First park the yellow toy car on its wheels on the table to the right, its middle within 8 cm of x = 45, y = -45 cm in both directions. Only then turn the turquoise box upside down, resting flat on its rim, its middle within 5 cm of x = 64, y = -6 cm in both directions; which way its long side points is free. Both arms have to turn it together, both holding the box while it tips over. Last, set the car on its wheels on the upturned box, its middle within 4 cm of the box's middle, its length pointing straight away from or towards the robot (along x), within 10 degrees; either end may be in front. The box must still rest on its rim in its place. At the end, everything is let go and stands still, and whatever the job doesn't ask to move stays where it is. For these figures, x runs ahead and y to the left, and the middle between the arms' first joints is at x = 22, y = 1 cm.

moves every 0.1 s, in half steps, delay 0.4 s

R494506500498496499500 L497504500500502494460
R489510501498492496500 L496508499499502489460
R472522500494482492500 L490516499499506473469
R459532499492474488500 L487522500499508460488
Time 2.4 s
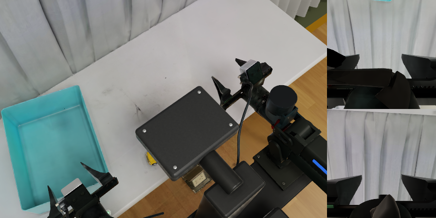C562 R544702390437505577423505437084 L447700315437504578422501437085

R443542499490464484500 L484530500498510449500
R433546499490456484500 L485534503496510442500
R426544498490450484500 L483534501496508439500
R421538501492448485500 L482534500496504439500
R424538497493446486500 L483534499495502441500
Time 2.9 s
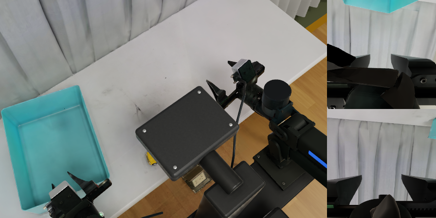C562 R539708391430516570430505429084 L443705314439518577424514437040

R431544489493446486500 L483534499492500441500
R446550468495446488500 L481536497489496441500
R460554448495444491500 L481536497488492443500
R479556419497442495500 L481538495485490443500
R490554400497442497500 L481538495484488442500
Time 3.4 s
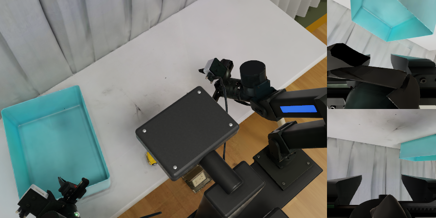C562 R523723391415537536462502408084 L438713313457548576438546436040

R500554385499442502500 L480538493480484444500
R507554380499440504500 L479538490478482445500
R509554377499440507500 L481540489474480447500
R509552377499442510500 L482540490473480448500
R512548380498444512500 L482540490470478449500
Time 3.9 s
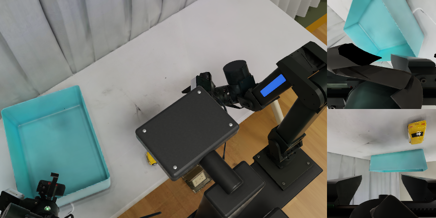C562 R516736377410544498502499400084 L432722312479572567469560426040

R512544387498446514500 L482540490467476449500
R510536401497452513500 L485542490465474452500
R510530417497460513500 L486540488463474453500
R506518443497472510500 L489536488462476458500
R508508460496482507500 L492534485464478462500
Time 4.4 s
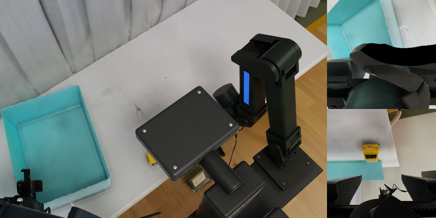C562 R518751349419541458545498411084 L425730311503587549506548413040

R507500477496490505500 L499524489473484472500
R507498485496494502500 L503518490480488480500
R507498488494496500500 L507508495489494488500
R509498486493496499500 L507506495494498492500
R509498489493496499500 L509504495495500493500
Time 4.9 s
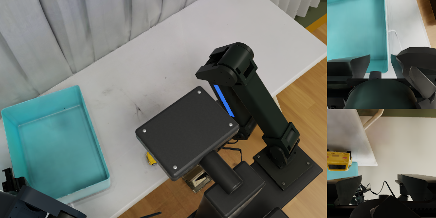C562 R519757336428536441564502423084 L419739309523593528533520408040

R509496489494496498500 L507504495497502495500
R508498491 L507506495497502495500
R505500494 L507506495
L505504497
hold
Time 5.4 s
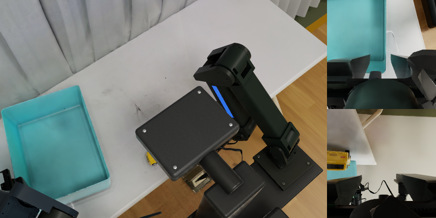C562 R519757335429535439565502424084 L418740309526593524537513408040

hold
hold
hold
R500506500
R500512500
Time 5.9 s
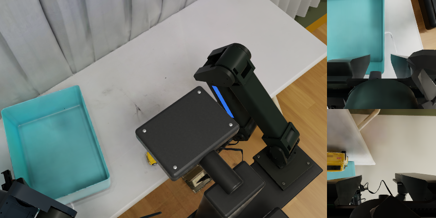C562 R519757334429535438566500425084 L419740309528593523537511408040

R499514502
R497514503
R499516502
R499516502
R499512502
R499512502
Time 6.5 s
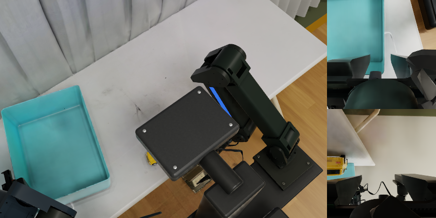C562 R520759334430535438566500425084 L419740309529593523537511408040

R500514500
R498516499
R497516500
R497516503
R500516503
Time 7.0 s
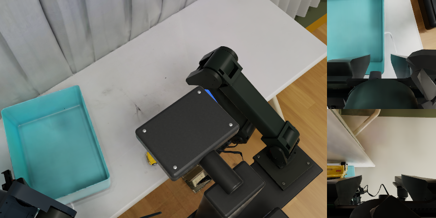C562 R520762334430535438566500425084 L419740309529593523537511408040

R500514503
R499508502
hold
hold
hold
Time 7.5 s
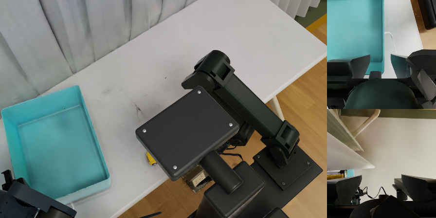C562 R520766334430535438567501425084 L419740309529593523537511408040

hold
R492502504
R484502507500504500500
R471502512
R460502516501506498500
R455502520501506498500
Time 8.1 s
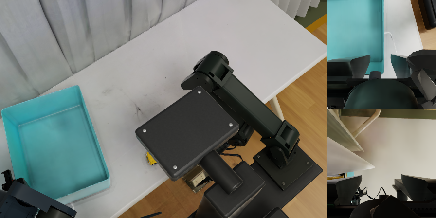C562 R519767334430534438567501425084 L419740309529593523537511408040

R455502520500508497500
R455502522500506497500
R455502522501506498500
R457502524501506498500
R457504524501506496500
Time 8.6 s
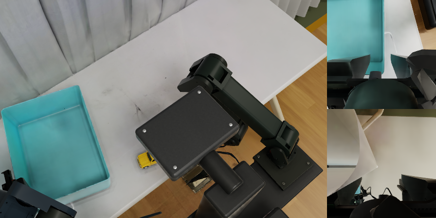C562 R512767336428534439565501424084 L419740309529593523537511408040

R457502524
R457504524
R461504525500506497500
R461504527501508498500
R469502524501508498500
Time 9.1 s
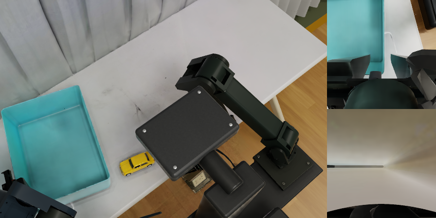C562 R502766341427534441563501422084 L419740309529593523537511408040

R476502522501508498500
R487502512
R491500508
R495500506
R495500506
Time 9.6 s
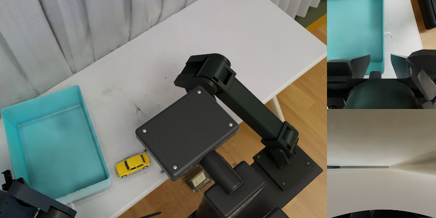C562 R494767346425534443561500421084 L419740309529593523537511408040

R495500506
R495500506
R496500505
hold
hold
hold
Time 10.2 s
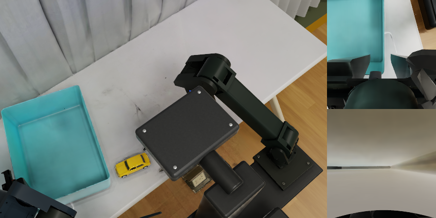C562 R493767347425535444560500420084 L419740309529593523537511408040

hold
R496500502
R492500506500502500500
R483500511500506500500
R475500518500510500500
R471496528500514500500
R471492531500516497500
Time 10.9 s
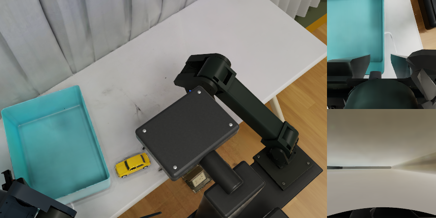C562 R492767347424535445559501419084 L419740309529593523537511408040

R485476537501518496500
R494460542502520494500
R511448556503526490500
R525446563503528487500
R541456576502528488500
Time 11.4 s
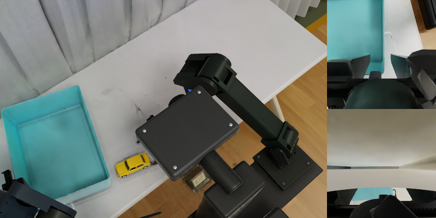C562 R486766353420536452552501414084 L419740309529593523537511408040

R550470584501528490500
R560484600501530493500
R565492607501528496500
R568496609500528497500
R566492605500524500500
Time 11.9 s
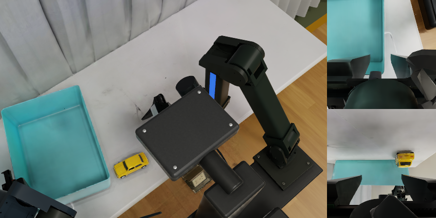C562 R490753368414542471533500405084 L419740309529593523537511408040

R562490607500524503500
R563490608500524503500
R565492607500526503500
R566494605500526503500
R568498602499526504500
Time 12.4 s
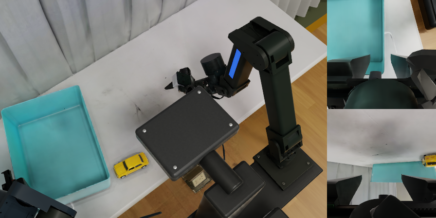C562 R506751395411545494507500400084 L419740309529593523537511408040

R573500600499526504500
R581508594499526504500
R585512592502526504500
R587514589500528506500
R587512589502528507500
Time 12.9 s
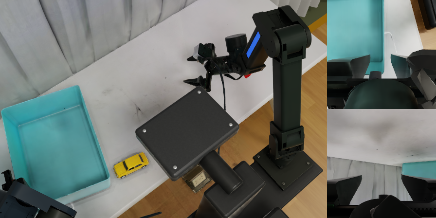C562 R522749422411543517482501402084 L419740309529593523537511408040

R587512592502528507500
R589512593504528508500
R587514589504528508500
R586514588502528507500
R570516575502522507500
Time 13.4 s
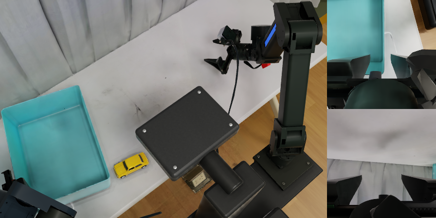C562 R542752443417542536461501408084 L419740309529593523537511408040

R556518560502520504500
R534518534500512503500
R519514518502506501500
R506508508
R502504504
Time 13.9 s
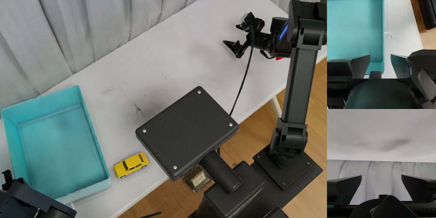C562 R563756465426536557440501420084 L419740309529593523537511408040

R502502504
R502502504
hold
hold
hold
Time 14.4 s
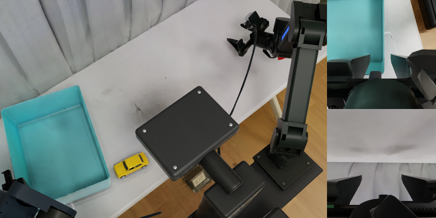C562 R567757468428535560436500423084 L419740309529593523537511408040

hold
R498506499
R498512499
R498516499
R500516500
R500514500
R500514500
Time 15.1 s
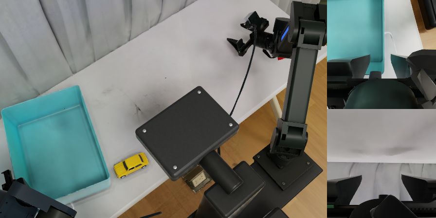C562 R567758469428535560436501423084 L419740309529593523537511408040

R500512500
R500512500
R498512499
R498514499
R498516499
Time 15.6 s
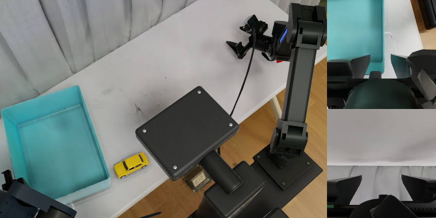C562 R567762469428535560436501423084 L419740309529593523537511408040

R500516500
R500514500
R500512500
R500506500
hold
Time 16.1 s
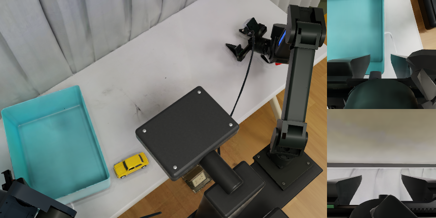C562 R567766469428535560436501423084 L419740309529593523537511408040

hold
hold
R494500495
R488500490
R477500481499498502500
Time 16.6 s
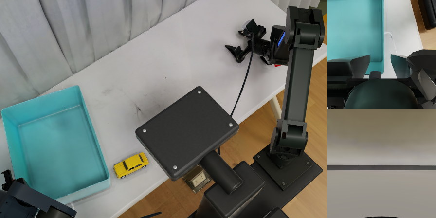C562 R567768469428535560436501423084 L419740309529593523537511408040

R465500473499496502500
R458496472500494500500
R458496472
R459498471500496497500
R461496472
R461496472501496498500
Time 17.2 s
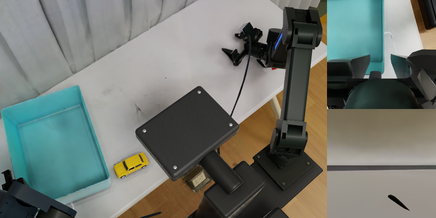C562 R563768465427535558438500422084 L419740309529593523537511408040

R461496472
R461496472501496498500
R459496474
R459496474501496498500
R462496473
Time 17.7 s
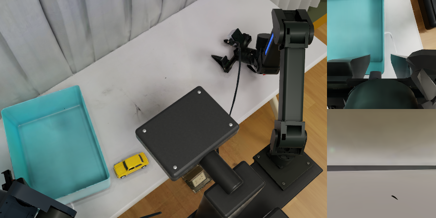C562 R553768458424535554442500419084 L419740309529593523537511408040

R462496473500498500500
R464496475500498500500
R474496481
R483494489
R494496498
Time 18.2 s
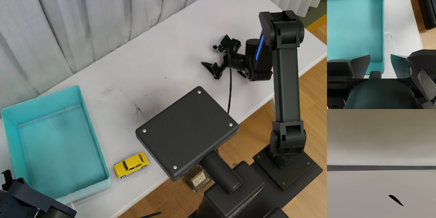C562 R542768450421535551446500416084 L419740309529593523537511408040

R500496500
R503496503
R503496503
R502496501
hold
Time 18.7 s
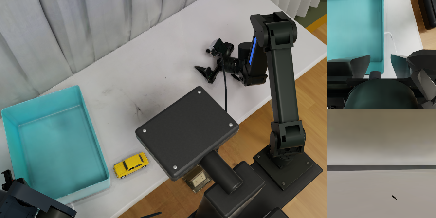C562 R536768446420535549448500415084 L419740309529593523537511408040

hold
hold
hold
hold
hold
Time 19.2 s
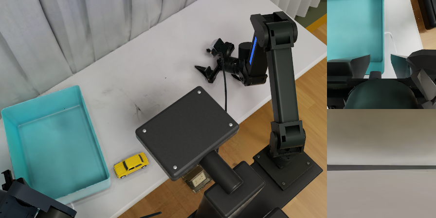C562 R536768446421535550447500415084 L419740309529593523537511408040

R500492497 L507498498502506501540
R498482496 L515496497504514501540
R496462486500496500500 L534490494510532503531
R494450476 L546486492516548503511
R487446453498488499500 L563482490523566504500
R481450432497480497500 L573480491529576503500
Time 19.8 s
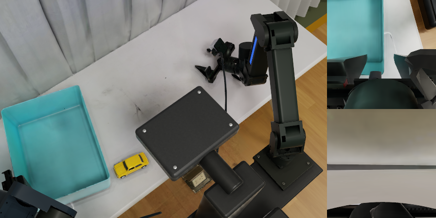C562 R537766446421535550447500415084 L420740308529593522535512407063

R477468403498468496500 L580480492533582504500
R476482386498460496500 L582480493537584505500
R473492370498452496500 L587486500540584505500
R473492367500450497500 L591492506541582504500
R473494365500448500500 L596500516544582503500
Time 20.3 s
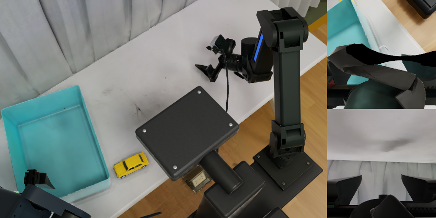C562 R535754437418536544453501412084 L433737306536591521492525404083

R474496363500448500500 L600506518547580503500
R478496361499448502500 L600510524550578506500
R481496361499450502500 L600512527551576504500
R489500360499452504500 L601512530554576504500
R494504361499452504500 L601512530556574502500
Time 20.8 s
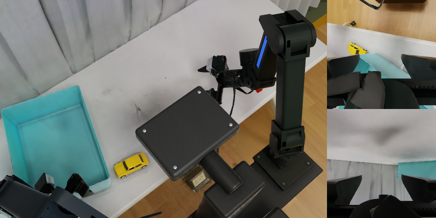C562 R529752411409539517482501402084 L452735305546587519441546433083

R501508362498454506500 L600516527556570502500
R504510362498454506500 L600520527557568501500
R507510365496456507500 L598532523557564501500
R507510365496456507500 L597540521555560499500
R505508382496462507500 L581544519548548499500
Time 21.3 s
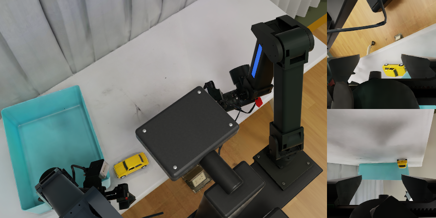C562 R525753376411540478524500403084 L479739309557581517418557506083

R503504400498468509500 L570542517544540498500
R501500433496480507500 L548530514534526497500
R500496456495486506500 L532516514524518497500
R498494480495494503500 L519504511514508496500
R500494487495498503500 L510496506508504496500
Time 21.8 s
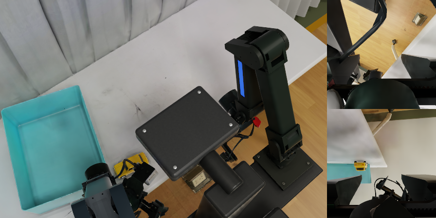C562 R527757345423538449556501417084 L501750310564575516434543561083

R502494491494500500500 L507494504505500494500
R504494493 L507494501504500495500
R502494494494498500500 L507492501504500495500
R504496493494498500500 L507492501502500494500
R502496494 L507496501
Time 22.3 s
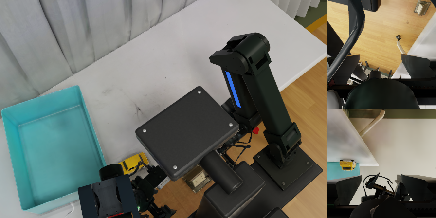C562 R526757339426536444561503421084 L505754312565574517441535573083

R501496496 L503498500
R501498498
hold
hold
hold
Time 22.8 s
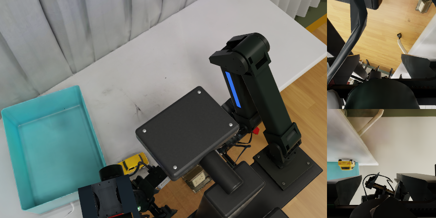C562 R526757338426535442562501421084 L506753312566573518442536573083

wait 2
R500506500 L500506500
R500512500 L500512500
R500516500 L500516500
R499516502 L500516503
R499516502 L500516503
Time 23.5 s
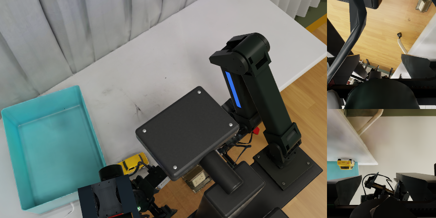C562 R527757338426535442562501422084 L506753312567572518442536573083

R499516502 L500516503
R500514500 L500514500
R500514500 L500514500
R500514500 L500514500
R500516500 L500516503
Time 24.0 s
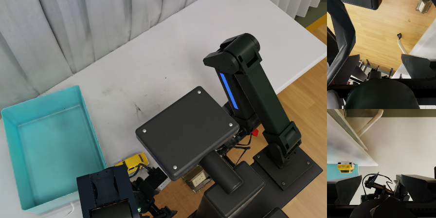C562 R527760338426535442562501422084 L506757312567572518442536573083

R500516500 L500516503
R500516500 L500516500
R501516498 L500516500
R501514498 L500514500
R501508498 L500508500
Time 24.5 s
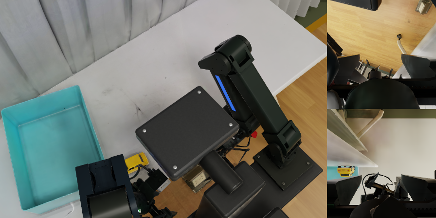C562 R527764338426535442562501422084 L506760312567572518442536573083

hold
hold
hold
R496502505 L499502504
R491502511 L497502513
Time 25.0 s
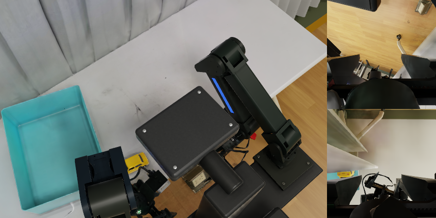C562 R526766338426534442562502422084 L506763312567572518442535573083

R481502523498504499500 L492500528
R474502531 L488500537
R469500537498506499500 L485500540
R469500537500508497500 L485500540
R469500540500508497500 L485500542
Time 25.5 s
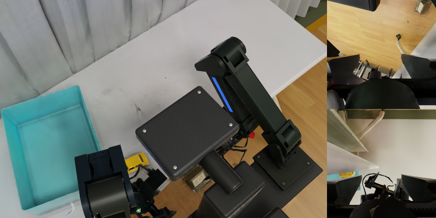C562 R525767339426534442562502422084 L505763314567572519442535574083

R467502543500508497500 L485500542
R467504543500508497500 L484500541
R468506541501508496500 L484502541
R467504543501508496500 L485502542
R467504545501508496500 L485502542
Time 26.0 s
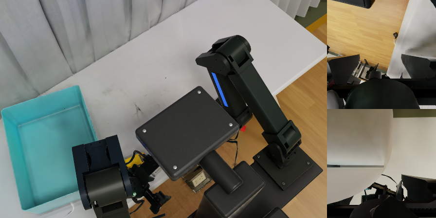C562 R518766347424533445559502419084 L502763325567572519442534574083

R467504545500508497500 L481502547
R467506545500508497500 L472508558506500508500
R467504543500508497500 L463512568510500513500
R468506541501508496500 L456516578514502517500
R477506533501508496500 L453520575513500522500
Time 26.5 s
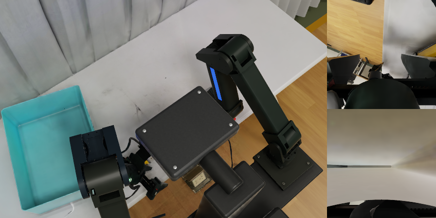C562 R510766356422534448556501417084 L500762333571569516444541572083

R500500500500500500500 L500500500500500500500
R500500500500500500500 L500500500
R497500503 L500502484
R494500508 L499500489
R497500503 L498500493
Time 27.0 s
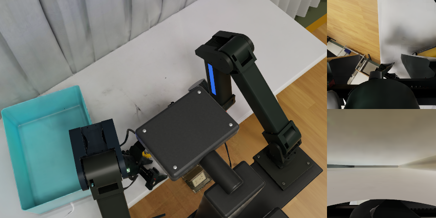C562 R503766364420534451552501415084 L500761338574565514446547570083

R496500505 L497502500
R497500503 L497504500
R498500506 L498504499
R499500504 L497504500
L498504499
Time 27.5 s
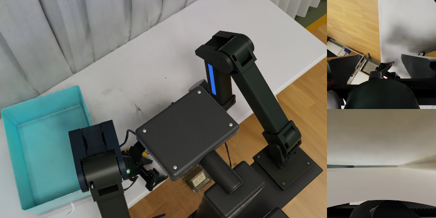C562 R504766364420533451553500415084 L500760337574565515446546570083

hold
hold
hold
hold
L504500493
L504500485
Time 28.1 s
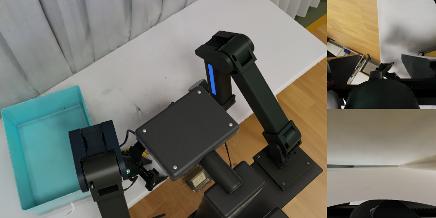C562 R503766364420533451553501415084 L500761337574566515445545571083

L509500476
L510498472
L512498471
L512498471
L509498476
L508498481
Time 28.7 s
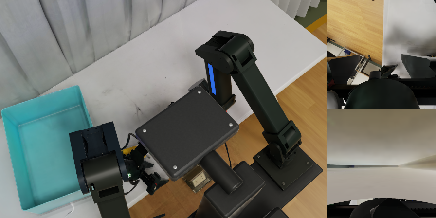C562 R503766364420534451552501415084 L501761334574566514446545571083

L505498491
hold
hold
hold
hold
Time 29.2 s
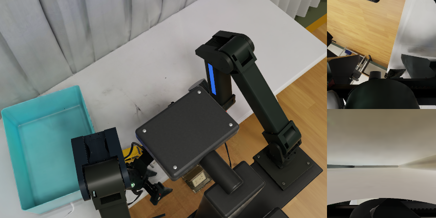C562 R503766364420534451552501415084 L504761328574566514446545571083

R502494504501500498500 L502490501500500503500
R504488511502500494500 L502480501504504508500
R510474522507502488500 L495466506507510516500
R515466528509502484500 L491456508509514526500
R520462538511502478500 L472460524513518532500
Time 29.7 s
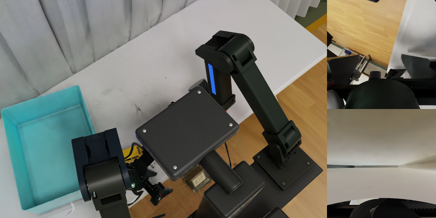C562 R503766364420534451552501415084 L504760328573566515445545571083

R522464545512502473500 L458470535514522536500
R523470551512504471500 L439488545512526539500
R522478555513504469500 L431496551510528537500
R519480561514504468500 L427510553509526536500
R518480562514504468500 L426516550506526534500
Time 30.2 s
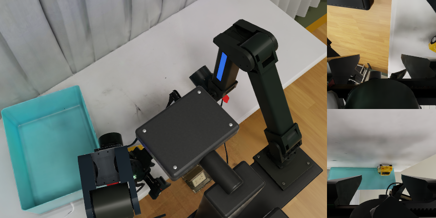C562 R506758372423546456550501414084 L501752332562577514446528579083

R518482559512504471500 L433524546505522528500
R517484554510504472500 L438526542505520522500
R512488539508502481500 L456522528503514515500
R508490525506502487500 L470516520501510511500
R504494511502500494500 L485508508499504504500
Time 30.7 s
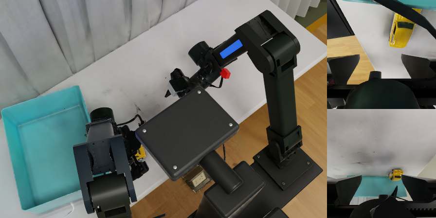C562 R509752387435568466547501412084 L485752345540591512458507590083

R500496506 L493504502
R499496502
R496496502
R496496502
R497496503
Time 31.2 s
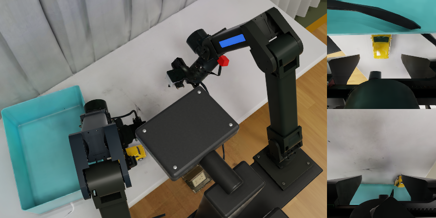C562 R512750394443577471545500411084 L477756351532594510465502594083

hold
hold
hold
hold
L500506500
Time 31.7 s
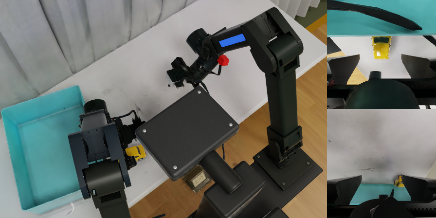C562 R512750395443577471545500411084 L477756350532594510465502594083

L500512500
L500526500
L500538500
L500544500
L500542503
L500532503
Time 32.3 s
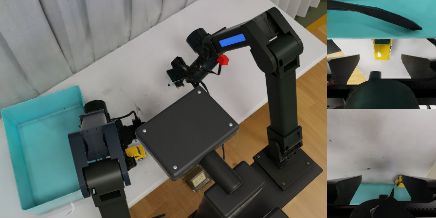C562 R512750395443577471545500411084 L477758350533594509465503594083

L500522503
L502510501
L501506498
hold
hold
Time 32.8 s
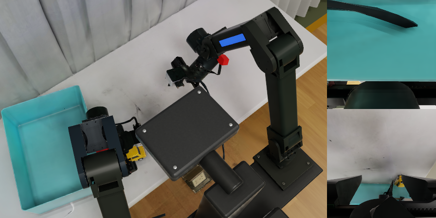C562 R512750395443577471545500411084 L477767350533594509465503594083

hold
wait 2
L500500500500500500460
L500500500500500500460
L502500501500500500460
L500500500500500500460
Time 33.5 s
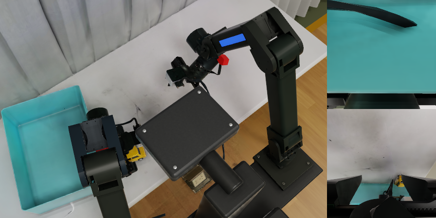C562 R512749395443577471545500411084 L477768350532594509465503594083

L500500500500500500460
L500500500500500500460
L500500500500500500460
hold
hold
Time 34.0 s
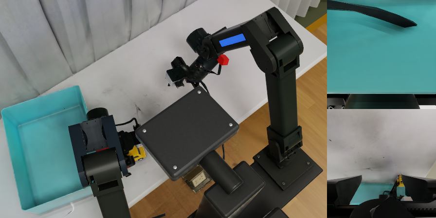C562 R512749395443577471545500411084 L477768350532594510465503594043

L500492506
L499486510
L498478530502498501490
L497474547503494500490
L497482568501486498490
L497494578498482499490
L497500578498482499490
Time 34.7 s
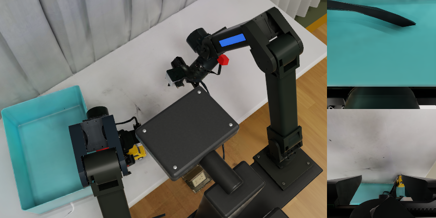C562 R512749395443577471545500411084 L477767351532594510465502594043

L496500573498482499490
L496504551498486499490
L499510533498492499490
L500514518
L500514516
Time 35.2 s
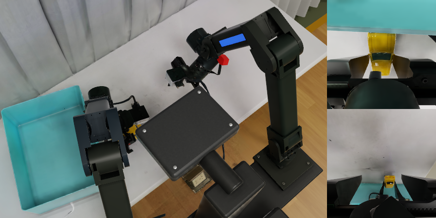C562 R512749395443577471545500411084 L476765368530594514456501590043

L500508513
L498504512
L497504510
L495504509
L494502508
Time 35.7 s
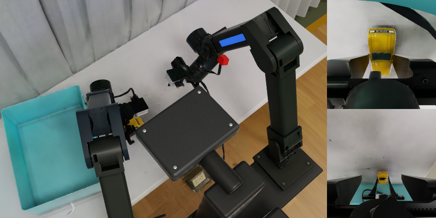C562 R512749395443577471545500411084 L476768374531594513452503588043

L494502508
L494502508
L494504508
L494502508
L492502506
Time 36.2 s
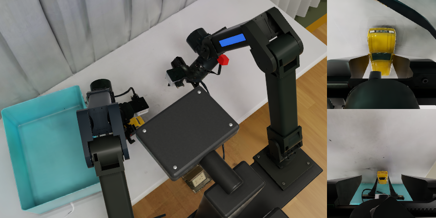C562 R512749395443577471545500411084 L476768375532594513453504588043

L492502506
L492502506
L492502506
L492502506
L492502506
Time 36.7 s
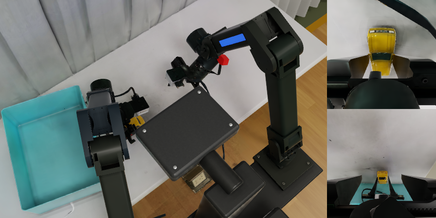C562 R512749395443577471545500411084 L477768375533594513453504588043

L491502505
L491502505
L492502506
L493502505
L492502504
L492502504
L491502505
R498500499500500500489 L491502505502498504520
R498502499500500500489 L492502504502498504520
R500500500500500500494 L493502505502498504517
L505498494
L506498492
L508498494
L507496495
L505498497
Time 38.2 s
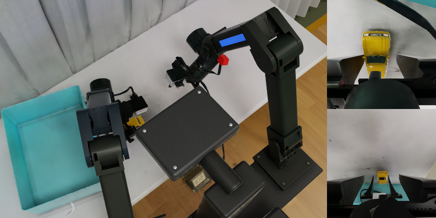C562 R512750395443577471545500411074 L475769377529595515451501587062

L505498497
L504488498
L503478500
L500452500498498499500
L497432500498496499500
L494408492497482497500
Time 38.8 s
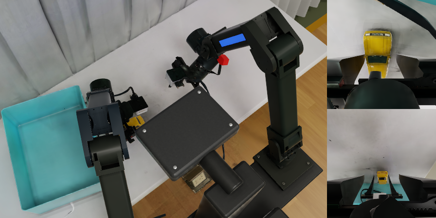C562 R512750395443577471545500411074 L475769376530594515451502587062

L488394480494470495500
L480390465486454491500
L476394454481442489500
R493502496 L467416443476430488500
R485504493 L459432437478420486500
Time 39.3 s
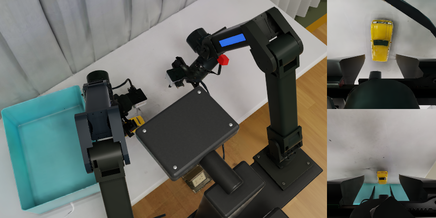C562 R512750395443577471545500411074 L475754375530594515446504584062

R467506483500502497500 L447464429474412484500
R452510476501502496500 L438482424472406484500
R438516468504502493500 L432494422470402483500
R432518469504504493500 L432496422472400484500
R425518468504504493500 L432496422472400484500
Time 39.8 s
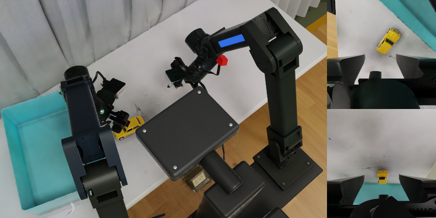C562 R510749394443577471545500411074 L468733362531594516413521545062

R422516471504504493500 L431496424472400484500
R422516471505506491500 L429498422473402482500
R422516471506506492500 L431500421473402482500
R433516475505506494500 L430508418473402482500
R443514481504506495500 L429514417470402483500
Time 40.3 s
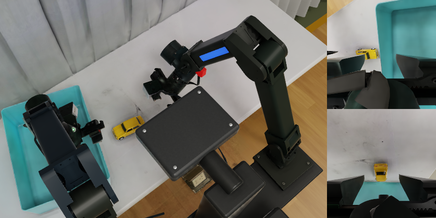C562 R494752385446579471546499411074 L452732344531594517413535464062

R459510489504504495500 L425522416470404483500
R473508498505504497500 L424530413469404481500
R487506503 L430530418472414484500
R496506505 L436528428473422485500
R499504507 L453518450481446492500
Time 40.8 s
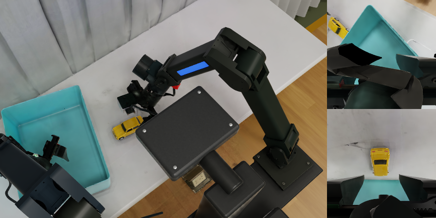C562 R478755376449582472546499411074 L435733325530593522472530409062

R498504509 L468512463484464494500
R498504509 L481506482490484499500
R499504507 L489504488493494502500
R498502506 L494502492
R497502503 L494500492
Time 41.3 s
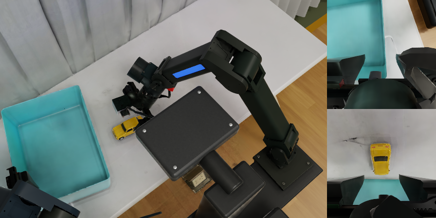C562 R475756375450582473545499411074 L421740310530592524533513407062

L494500492
L494502492
L494500495
L495500496
L496500499
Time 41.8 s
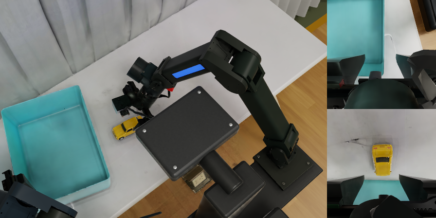C562 R475756376450583475545500410074 L420740309530593524538511408062

hold
hold
hold
hold
R500506500
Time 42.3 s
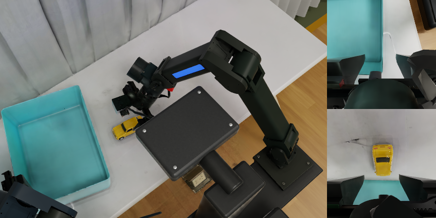C562 R475756376450583475544500410074 L420740308529593522538510408062

R502514501
R502528501
R503540500
R504546498
R504548498
R504536498
R504526498
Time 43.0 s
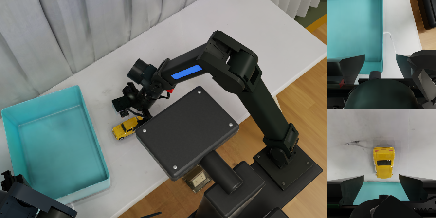C562 R475760377449583475544500410074 L419740308528593522538510408062

R503512497
R503506497
R504504498
R504504498
R505504497
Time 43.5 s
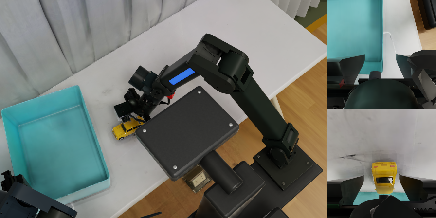C562 R475768377449583475544501410074 L419740308528593522538510408062

R505502497
R504502498
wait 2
R501500498499500502460 L500500500500500500478
R501500498499500502460 L500500500500500500478
R498498499499500502460 L500500500500500500488
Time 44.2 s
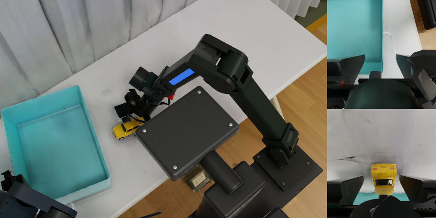C562 R475768377450583475544500410074 L419740308528593522538510408062

R499498502500500500460
R500498500500500500460
R500498500500500500460
R502490501
R506480502
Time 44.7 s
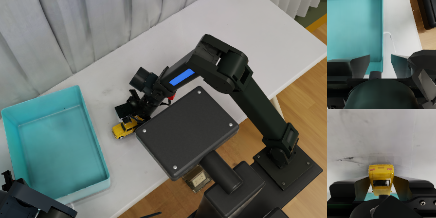C562 R476769376450583475544500410044 L419740308528593522538510408041

R522464511500504500490
R533452520500508500490
R564456533500520497490
R586464541502528494490
R611480551502540491490
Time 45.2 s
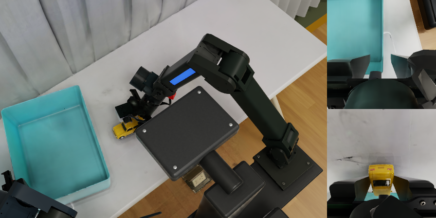C562 R477767376450583475544499410044 L419740308528593522538510408041

R619488558504546493490
R622492560504548495490
R620492559505548497490
R619490561506546500490
R622492560506546500490
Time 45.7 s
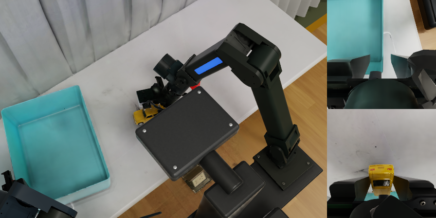C562 R497759384450586486524497403044 L419740308528593522538510408041

R623492562506548502490
R624492560506548502490
R623490562507546504490
R623490559507544504490
R621492558508542506490
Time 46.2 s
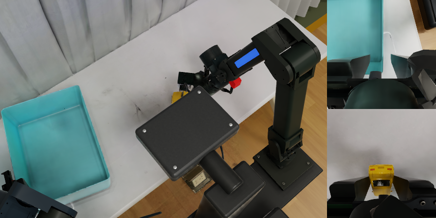C562 R528758398452588506484499401044 L419740308528593522538510408041

R621492555508542509490
R607498550509536511490
R596508544508528509490
R571520536506516508490 L503500500
R554528532508508506490 L504500501
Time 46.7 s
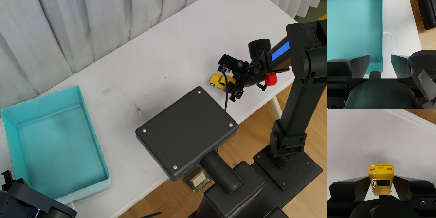C562 R559757411458586528446500416044 L419740308528593522538510408041

R533532523507502504490 L506500500500498500500
R519530518506498502490 L506498500
R507522516506496502490 L504498501
R503516513506496502490
R498506509506496502490
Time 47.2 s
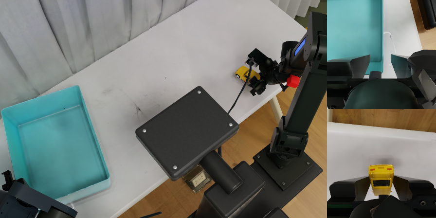C562 R579763418461584537430499429044 L420740308528593522537510408041

R498502509506498502490
R498498506
R499498504
R499498504
R500498503
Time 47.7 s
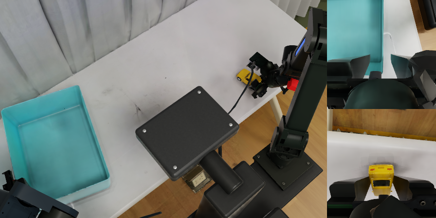C562 R581769420460584538430499428044 L420740308528593522538510408041

R500498503
R500498503
R500498503
hold
hold
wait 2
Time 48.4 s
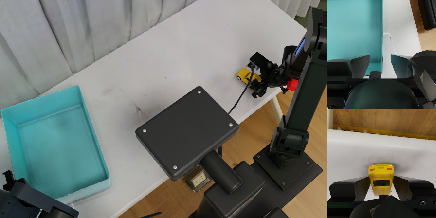C562 R581769420460583539430500428044 L420740308528593522538510408041

R498498499500500500519 L498510499
R498500499499500502519 L497518497
R498500499499500502516 L496536499
L496550499
R501482498 L496546499
R502462501 L496536499
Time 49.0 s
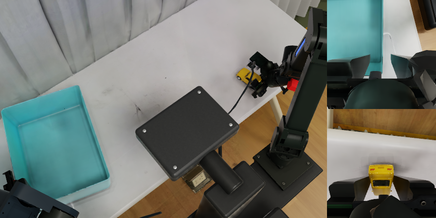C562 R581769421459582539431500428052 L420741308528593522538510408041

R493438499492502494500 L496518499
R483426496485502487500 L497508497
R468432489472506477500 L498504499
R460444482462510471500 L498504499
R467462480464510472500
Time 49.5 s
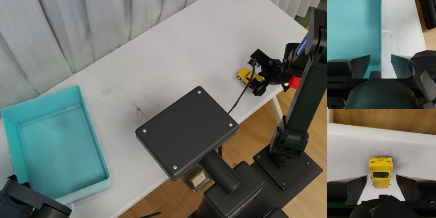C562 R581764421459582539431500428061 L420749308528593522538510408041

R481472482471510478500
R496488486483508486500
R504494495494506492500
R506498500498504496500
R505496504
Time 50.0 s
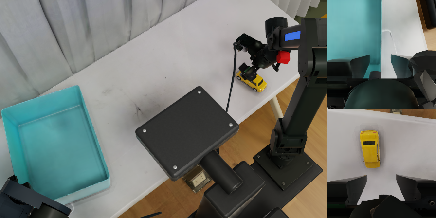C562 R572749420474594523430498429061 L420750308528593522538510408041

R505496504
R505496504
R505498504
hold
hold
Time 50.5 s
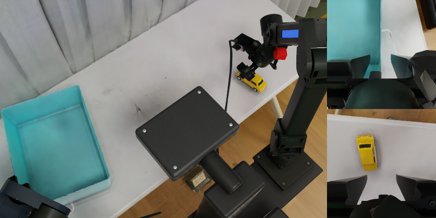C562 R572748418477596518428496431061 L420750308528593522539510408041

hold
hold
R491496498497500497478 L500500500500500500460
R481492497495500496478 L500500500500502500460
R461484493487502494488 L500500500500500500474
R448478487481504492500 L501498498500500500494
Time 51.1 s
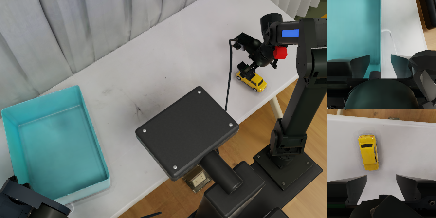C562 R572748419479596519427497431061 L420750308528593522538510408041

R429472482476506488500 L501500498
R424472475472508484500
R420474474467508483500 L502500501500504500500
R421476473466510482500 L503500505500508500498
R419488471467510480500 L508500515500522500498
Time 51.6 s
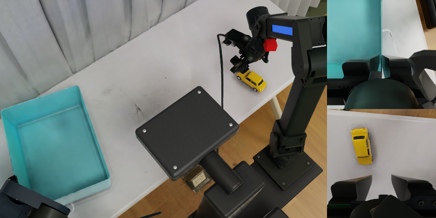C562 R564744418483598512427496432040 L420750308528593522538511408002

R419496469468508479500 L515500526500532500498
R419508469467508477500 L525500539501548498498
R419512471467508477500 L531500547501558498498
R428516474470508480500 L537500555500564497498
R438512471471508481500 L542500562501566496498
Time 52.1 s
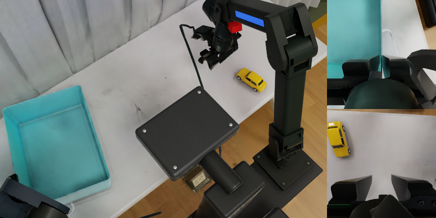C562 R542738415495599490424490436040 L420750309529594520533510406002

R458508475478506486500 L547500568501564496498
R477506481483506489500 L550502574501564496498
R493502486491504492500 L557502582500564494498
R501502490494502495500 L560502587498564496498
R504502493 L567502588498560496498
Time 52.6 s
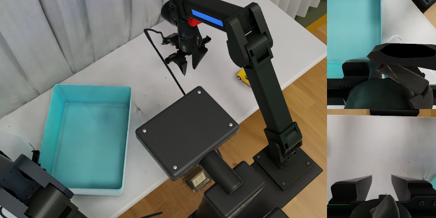C562 R523741411509595471420489441040 L426750323534594506491510401002

R502504494 L570504588498558496498
R504504493 L568504584498554496498
R504504493 L568504581498552496498
R502504494 L561504567498544496498
R503504497 L553504552498536496498
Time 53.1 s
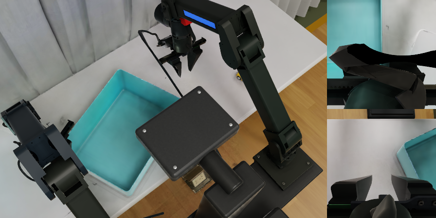C562 R521741410511594467419489443040 L438750344533594490447510416002

L537504534498524496498
L527506520498516496498
L516506509498510496498
L512506502498506496498
L510506501
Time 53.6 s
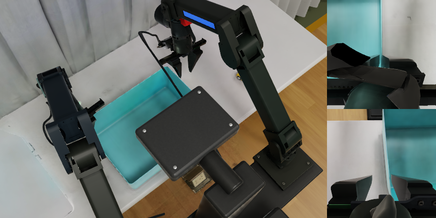C562 R521741409512593465419489443040 L450750361528594479422510438002

L510506501
L511506499
L511506499
L508506499
L508504499
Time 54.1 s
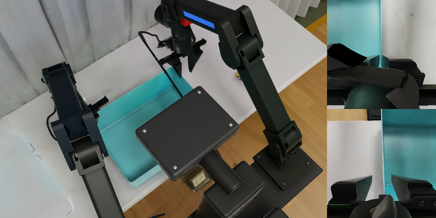C562 R521741409512593465419489443040 L452750363528593477420510441002

L508504499
L508504499
L506504500
L503504500
L504504498
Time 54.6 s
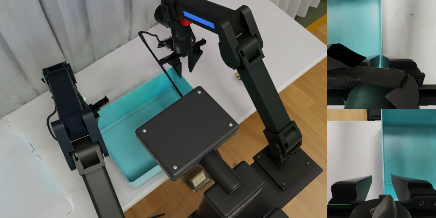C562 R521741409512593465419489443040 L452750363528593477419510442002

R496506502 L506504500
R492510504500498500500 L503504500
R486522507502496501500 L503504500
R482530509502494501500 L504504498
R485538508 L503504500
R488540505 L504504501
R493530505 L504504498
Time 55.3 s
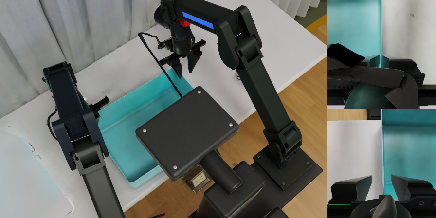C562 R521743409512593464418489443040 L452750363528593477419510443002

R496524502 L503504500
R497512503 L503504500
R497504503 L503504500
L503504500
L503504500
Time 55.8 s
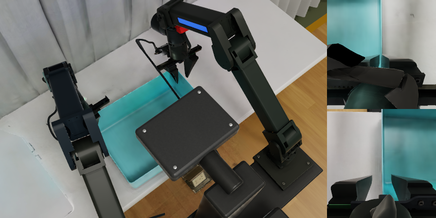C562 R519751410513593465419489442040 L452750363528593477419510443002

L503504500
L504504501
L503504500
L503504500
L504504501
L503504500
R500500500502500501460 L503504500
R500500500502500501460 L504504501
R500500500500500500474 L503504500
R502496501500500500494 L503504500
R503498503 L503504500
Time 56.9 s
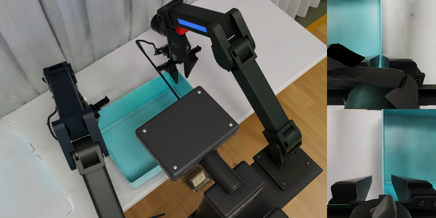C562 R519752410513593465420489441040 L452750363528593477419510443002

R503498503 L503504500
L503504500
R499476507509500505498 L499482504507500504498
R495452512515500510498 L495458509515500510498
R485414524529500522498 L485416521529500522498
R474388528537500534498 L471382528538498532498
R472386527542502538498 L467376527541498535498
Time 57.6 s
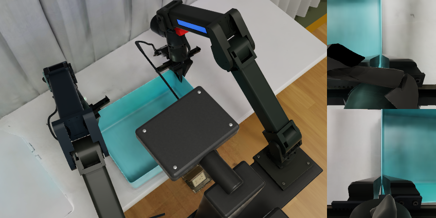C562 R518752410513593465420489441002 L453750363528593477419511443002

R471396528543500536498 L467388527543498533498
R470412530541500535498 L467404527543496533498
R469420531543500536498 L464410527544496535498
R467430533544500537498 L461418530546496536498
R466436537546500539498 L460426532547496537498
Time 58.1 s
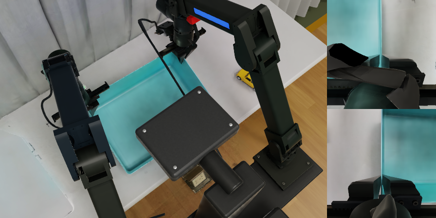C562 R517730416496600492421492439002 L451731369513599503416512447002

R465446541549498538498 L459438536550496537498
R464450543550498540498 L458442538550496537498
R463458544552498541498 L457448539552494538498
R461460546555498541498 L454452539553494539498
R461466546555498541498 L454460539556494539498
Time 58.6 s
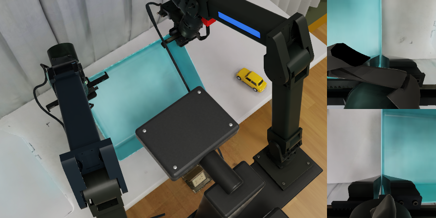C562 R514715421474594523423494437002 L448716374491594534414509450002

R460466547557498540498 L454462539556494539498
R459470546557498540498 L454464539557494540498
R459470546559498542498 L454462539559494542498
R460462545561498543498 L455452538559496542498
R462456542561498543498 L459446539559496542498
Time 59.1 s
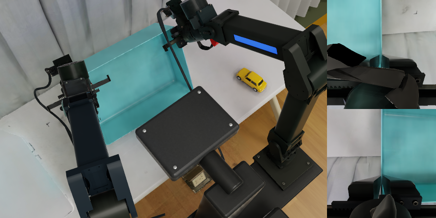C562 R510714427454573551424497435002 L444714380471573562412505453002

R469450534561500543498 L466444534560496540498
R474448528562500541498 L472444527562498541498
R480460515557500540498 L480454515559498539498
R489470504554500538498 L486462507556498536498
R495488493541500529498 L496480499541498526498
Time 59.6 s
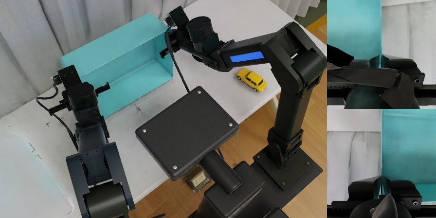C562 R504716434439538570425500434002 L438717387457539582412500453002

R497508487529498519498 L501502493527498518498
R499520486517498511498 L502514494518498510498
R500532484509498505498 L502524494509500505498
R499532489 L501522496
R498530490 L500520497
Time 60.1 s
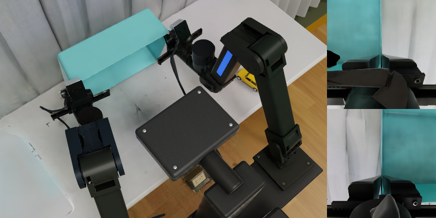C562 R501718437435501576424504435002 L436720390452502588413496452002

R496528492494500495498 L498520499495500496498
R496528492494500495498 L498520499494500495498
R496528492492500494498 L498518499493500496498
R496528492492500494498 L498520499493500496498
R496528492492498494498 L498520499494500495498
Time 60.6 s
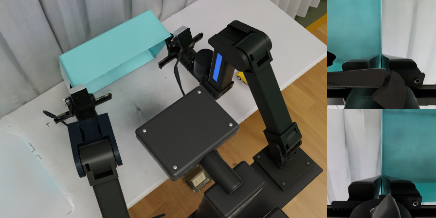C562 R502719436436490576423505436002 L437721389451491587413495451002

R496528492492498494498 L498518499494500495498
R498528493492498494498 L498518499494500495498
R498526493492498494498 L498518499494500495498
R498526493494498495498 L498518499494500495498
R506536474489500488508 L514528483485500493508
R517546454486500483500 L528538466479498490500
R521552444481500479500 L538544458478496489500
R519548443481498479500 L541540461478498489500
R506532458488496487500 L528524479485500493500
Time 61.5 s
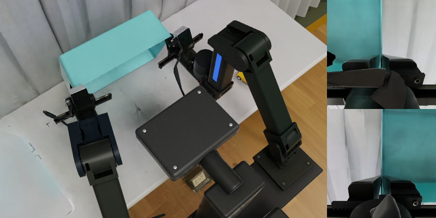C562 R502719436436490576423505436002 L437721389451491587413495451002

R494512476495492496500 L514502496
R487500484500490500500 L509492505
R487500484500490500500 L509492505504504498500
R487500484499490502500 L509492505504504498500
R487500484499490502500 L508492506504504498500
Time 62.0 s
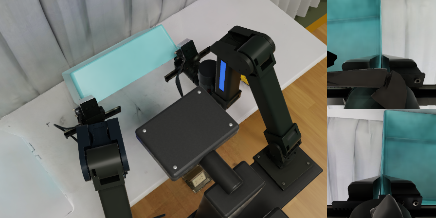C562 R508727428440506580420508440003 L443729380448508585415492448003

R486500486499490502500 L508494506503504500500
R485498487500490500500 L508494506
R486498488500492500500 L508494506
R486498488500492500500 L506494505
R486498488500492500500 L506494505
R486498488500492500500 L508494506
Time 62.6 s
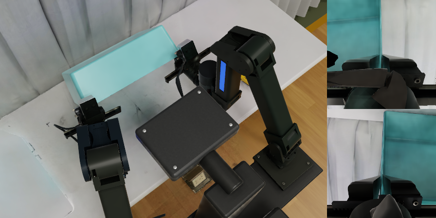C562 R509728428440506580421508440003 L443729380448508585415492448003

R478498479497478503540 L521496510504520498540
R470500470496464505540 L532496514504534495540
R476492472498460506540 L534488510508540494540
R490484481501464508540 L528480508509538495540
R498482480499466507536 L527478499508538494536
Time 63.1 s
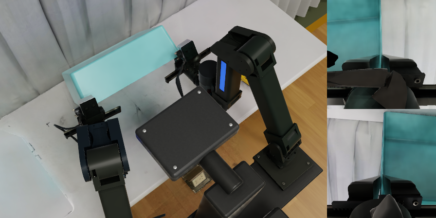C562 R508728427438508578422508438009 L444730380449509585414492449009

R507482480499470507520 L523478491508536494520
R516488477499470504506 L524482481507536495506
R518490473500468503500 L531484476504538498500
R523498460501464498500 L542494465502540501500
R526506444503462497500 L553504458499544502500
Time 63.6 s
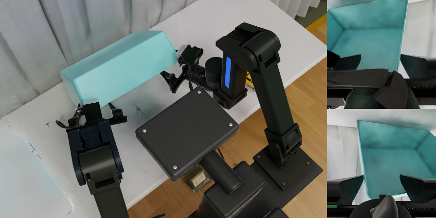C562 R503732417416513552448502415080 L452733380478515596402498478081

R529518441502460494500 L554516454496546502500
R530524442502458491500 L554524451494548500500
R534536445502454488500 L555534450492552501500
R534546445500454487500 L554542449490554502500
R528552448500466487500 L554548454489540501500
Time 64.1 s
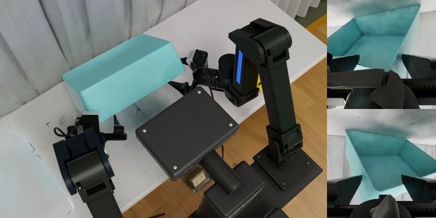C562 R509736409407519530469499405085 L457737372502521598400501501085

R522556456502482486500 L556548461488528498500
R514546465509488486500 L547538475492520506500
R506540474512488486500 L538532485492518509500
R503534481510488488500 L532526493494518510500
R499532483509490489500 L529524496494516508500
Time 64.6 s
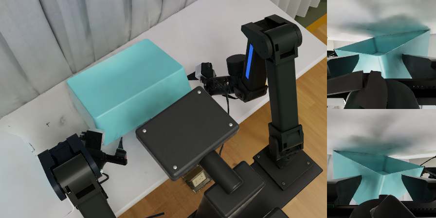C562 R518749399406533507491496400085 L463750359523535591403504523086

R495522491509490492500 L526514501499516507500
R492516494509490495500 L525508505502516504500
R491508495507492498500 L522502508505514504500
R494512492503494497500 L525504505503512500500
R495510491501494498500 L526502503503512497500
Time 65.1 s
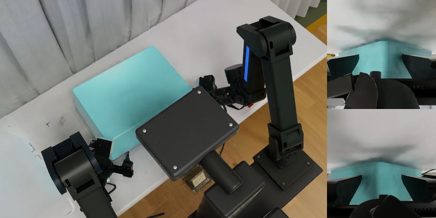C562 R522762394413548504493497400085 L466763354523551583403504525086

R496508489 L527498502501512496500
R496506486 L528496500502512494500
R496506486 L528496500501512493500
R496506486 L528496500502512494500
R496506486 L528496500502512494500
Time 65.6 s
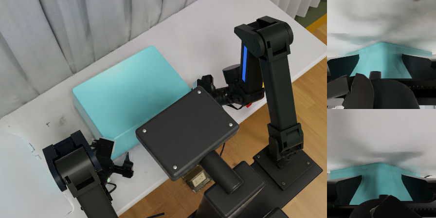C562 R522763395413550505495502400085 L465764355521552583403498526086

R496506486 L528496500502512494500
R496506486 L528496500502512494500
R504504493 L521496494502512494500
R510504498 L515494489502512494500
R526500509494498495500 L496488473502512491500
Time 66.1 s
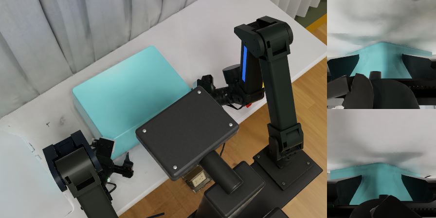C562 R522763395413550505495503400085 L465764355521552582403498526086

R543494523495502493500 L478482458504510493500
R564480538494508482500 L455460444
R576466553495514469500 L437440442506498508500
R585454548486520454500 L439424433504498508500
R594452537480526444500 L445420425502500507500
R603460537477530437500 L461440438500500506500
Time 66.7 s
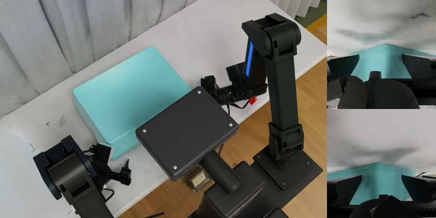C562 R526762394414550498499494400084 L465763348531552580406506533085

R607470538477532434500 L472460456
R613492548480534434500 L481482479499500507500
R617508554483536433500 L482490493501498508500
R620520562486538433500 L482496500502498510500
R623524565489540433500 L479496500502496510500
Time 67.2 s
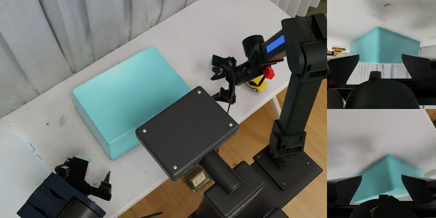C562 R542749402432574499482482403084 L455747334531550581406505532085

R622526566493540434500 L480496502502496510500
R621524565497540435500 L480496502502496510500
R600532555503532447500 L483498501502498507500
R584540547505526457500 L487502500
R557548535506516471500 L493502499
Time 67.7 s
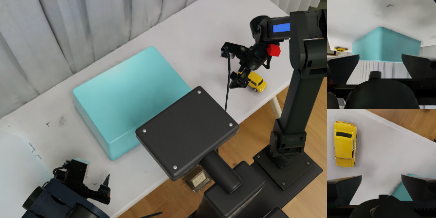C562 R564751412470595497450481416084 L455745332531551580406506533085

R541552532510508479500
R532546527510504485500
R530538523509504486500
R530524523509504486500
R530514523510504488500
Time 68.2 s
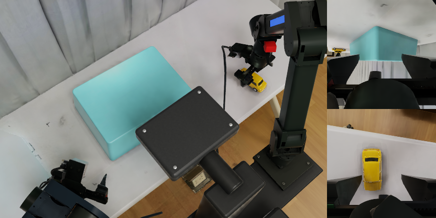C562 R577761418495600495433493426084 L453745332529550581405502532085

R529504522509504486500
R529500522507504488500
R530498520507504488500
R529498522507502488500
R529496522507502488500
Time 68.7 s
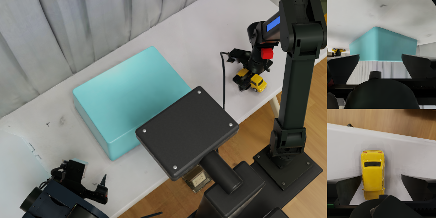C562 R577769419495600496433494426084 L453745332529551581405502532085

R529496522507504488500
R523496516506502490500
R512498510505500494500
R506498505
R505498504
hold
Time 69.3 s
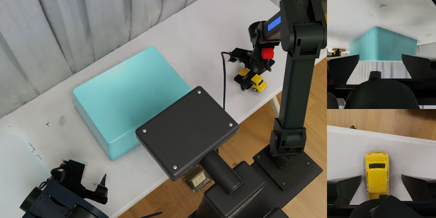C562 R580769420498600497432497427084 L453745332529551581405502532085

hold
hold
hold
hold
hold
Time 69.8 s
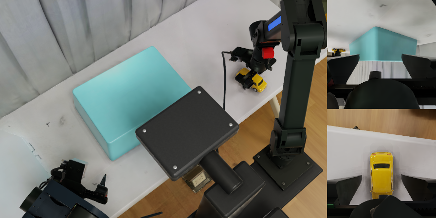C562 R581769421500600499431500427084 L453745332529551581405502532085

R498502499500500500460
R498502499500500500460
R500500500500500500460
R500500500500500500460
R500500500500500500460
R500500500500500500460
R500500500500500500460
hold
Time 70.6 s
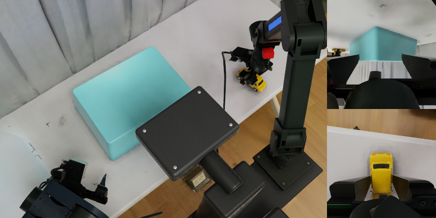C562 R581769421500600499431500427044 L453745332529551581405502532085

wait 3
R496486499
R493474499
R480444496
R464422493498502499490
R437404488500506500490
R420400483499508502490
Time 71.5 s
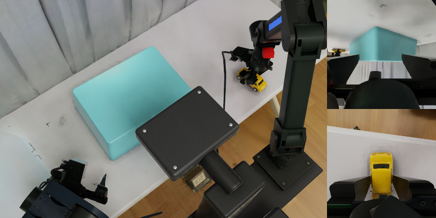C562 R581767421500600499431500427044 L453745332529551581405502532085

R406404476497510500490
R397406473497512500490
R390420470497512500490
R388430469496514502490
R379454466496512502490
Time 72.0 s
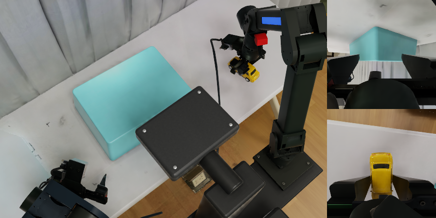C562 R568748419501600501431501428043 L453745332529551581405502532085

R372472466497512500490
R366494460497510500490
R365502462497510500490
R363506464499510502490
R362506465500510500490
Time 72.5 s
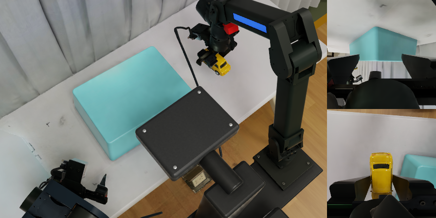C562 R540732413501600500427501431043 L453745332529551581405502532085

R365504465498510499490
R365506465498508499490
R381506465498508499490
R395506469500508497490
R430504478498508496490
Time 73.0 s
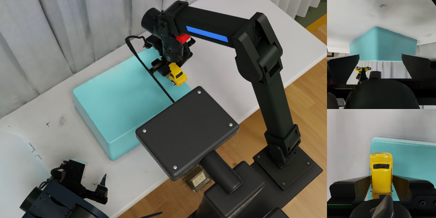C562 R507733405501600500425500434043 L453745332529551581405502532085

R458504485498506496490
R487502494498504496490
hold
hold
hold
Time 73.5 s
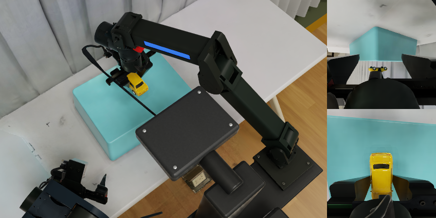C562 R480734397500600500423500436043 L453745332529551581405502532085

hold
hold
hold
hold
hold
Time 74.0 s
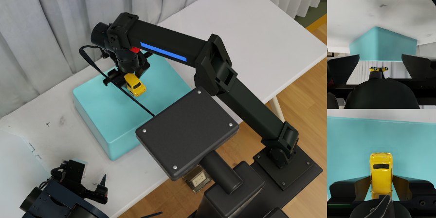C562 R479734397501600499423500436043 L453745332529551581405502532085

R500508503
R502514501
R500524500
R500530500
R499526502
R499522502
R496512502
R496506502
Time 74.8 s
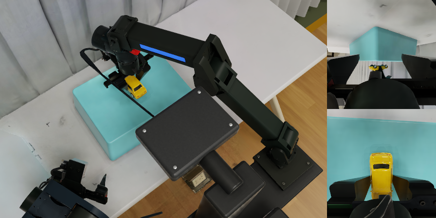C562 R479738397502600498423501437043 L453745332529551581405502532085

hold
hold
hold
hold
hold
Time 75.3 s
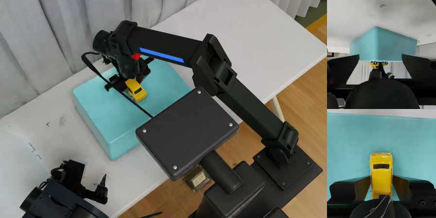C562 R479742397502600499422501437043 L453745332529551581405502532085

hold
R501500498500500500529
R501500498500500500529
R500500500500500500525
R499498502500500500506
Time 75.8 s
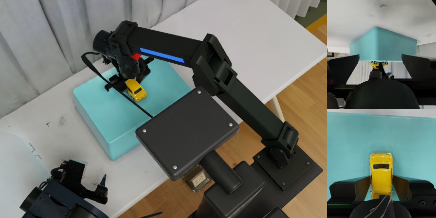C562 R479742397502600499422501437043 L453745332529551581405502532085

hold
hold
hold
R503490500
R503480500
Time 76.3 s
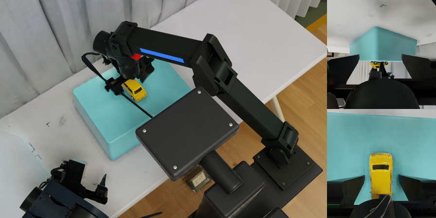C562 R479742397502600499423501437071 L453745332529551581405502532085

R509458505
R515440507502500501500
R544436516505500504500
R569440524508500506500
R590452536514500509500
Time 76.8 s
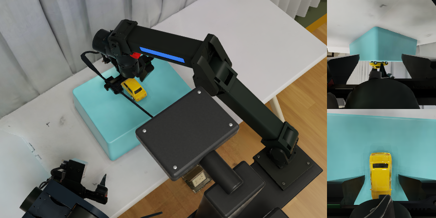C562 R479739397502600499423501437071 L453745332529551581405502532085

R602460544517500511500
R602464544518498513500
R595466543518496513500
R567476533514496509500
R546484523510496506500
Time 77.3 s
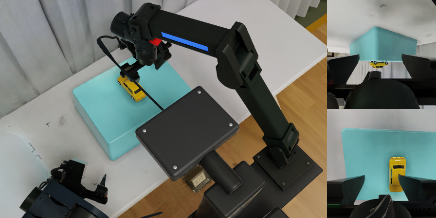C562 R491727400499600502422500438071 L453745332529551581405502532085

R521492512506498502500
R506496505
R499498504
R499498504
R502498504
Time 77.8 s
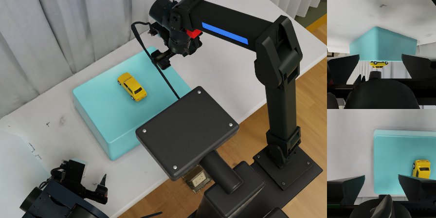C562 R512721407491599511421500438071 L453745332529551581405502532085

R502498504
R500498503
hold
hold
hold
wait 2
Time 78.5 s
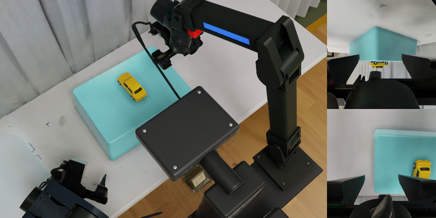C562 R512720408491599512422501438071 L453745332529551581405502532085

hold
hold
hold
hold
hold
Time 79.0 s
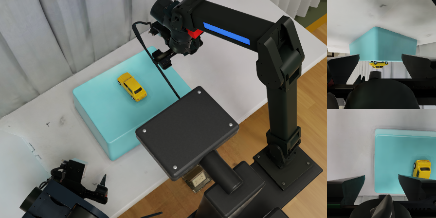C562 R512720408491599513422501438071 L453745332529551581405502532085

hold
hold
hold
hold
hold
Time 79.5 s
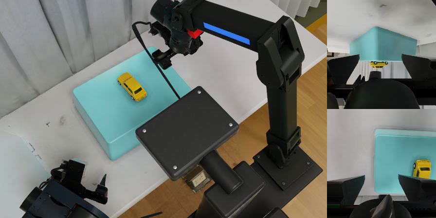C562 R512720408491599513422501438071 L453745332529551581405502532085

done
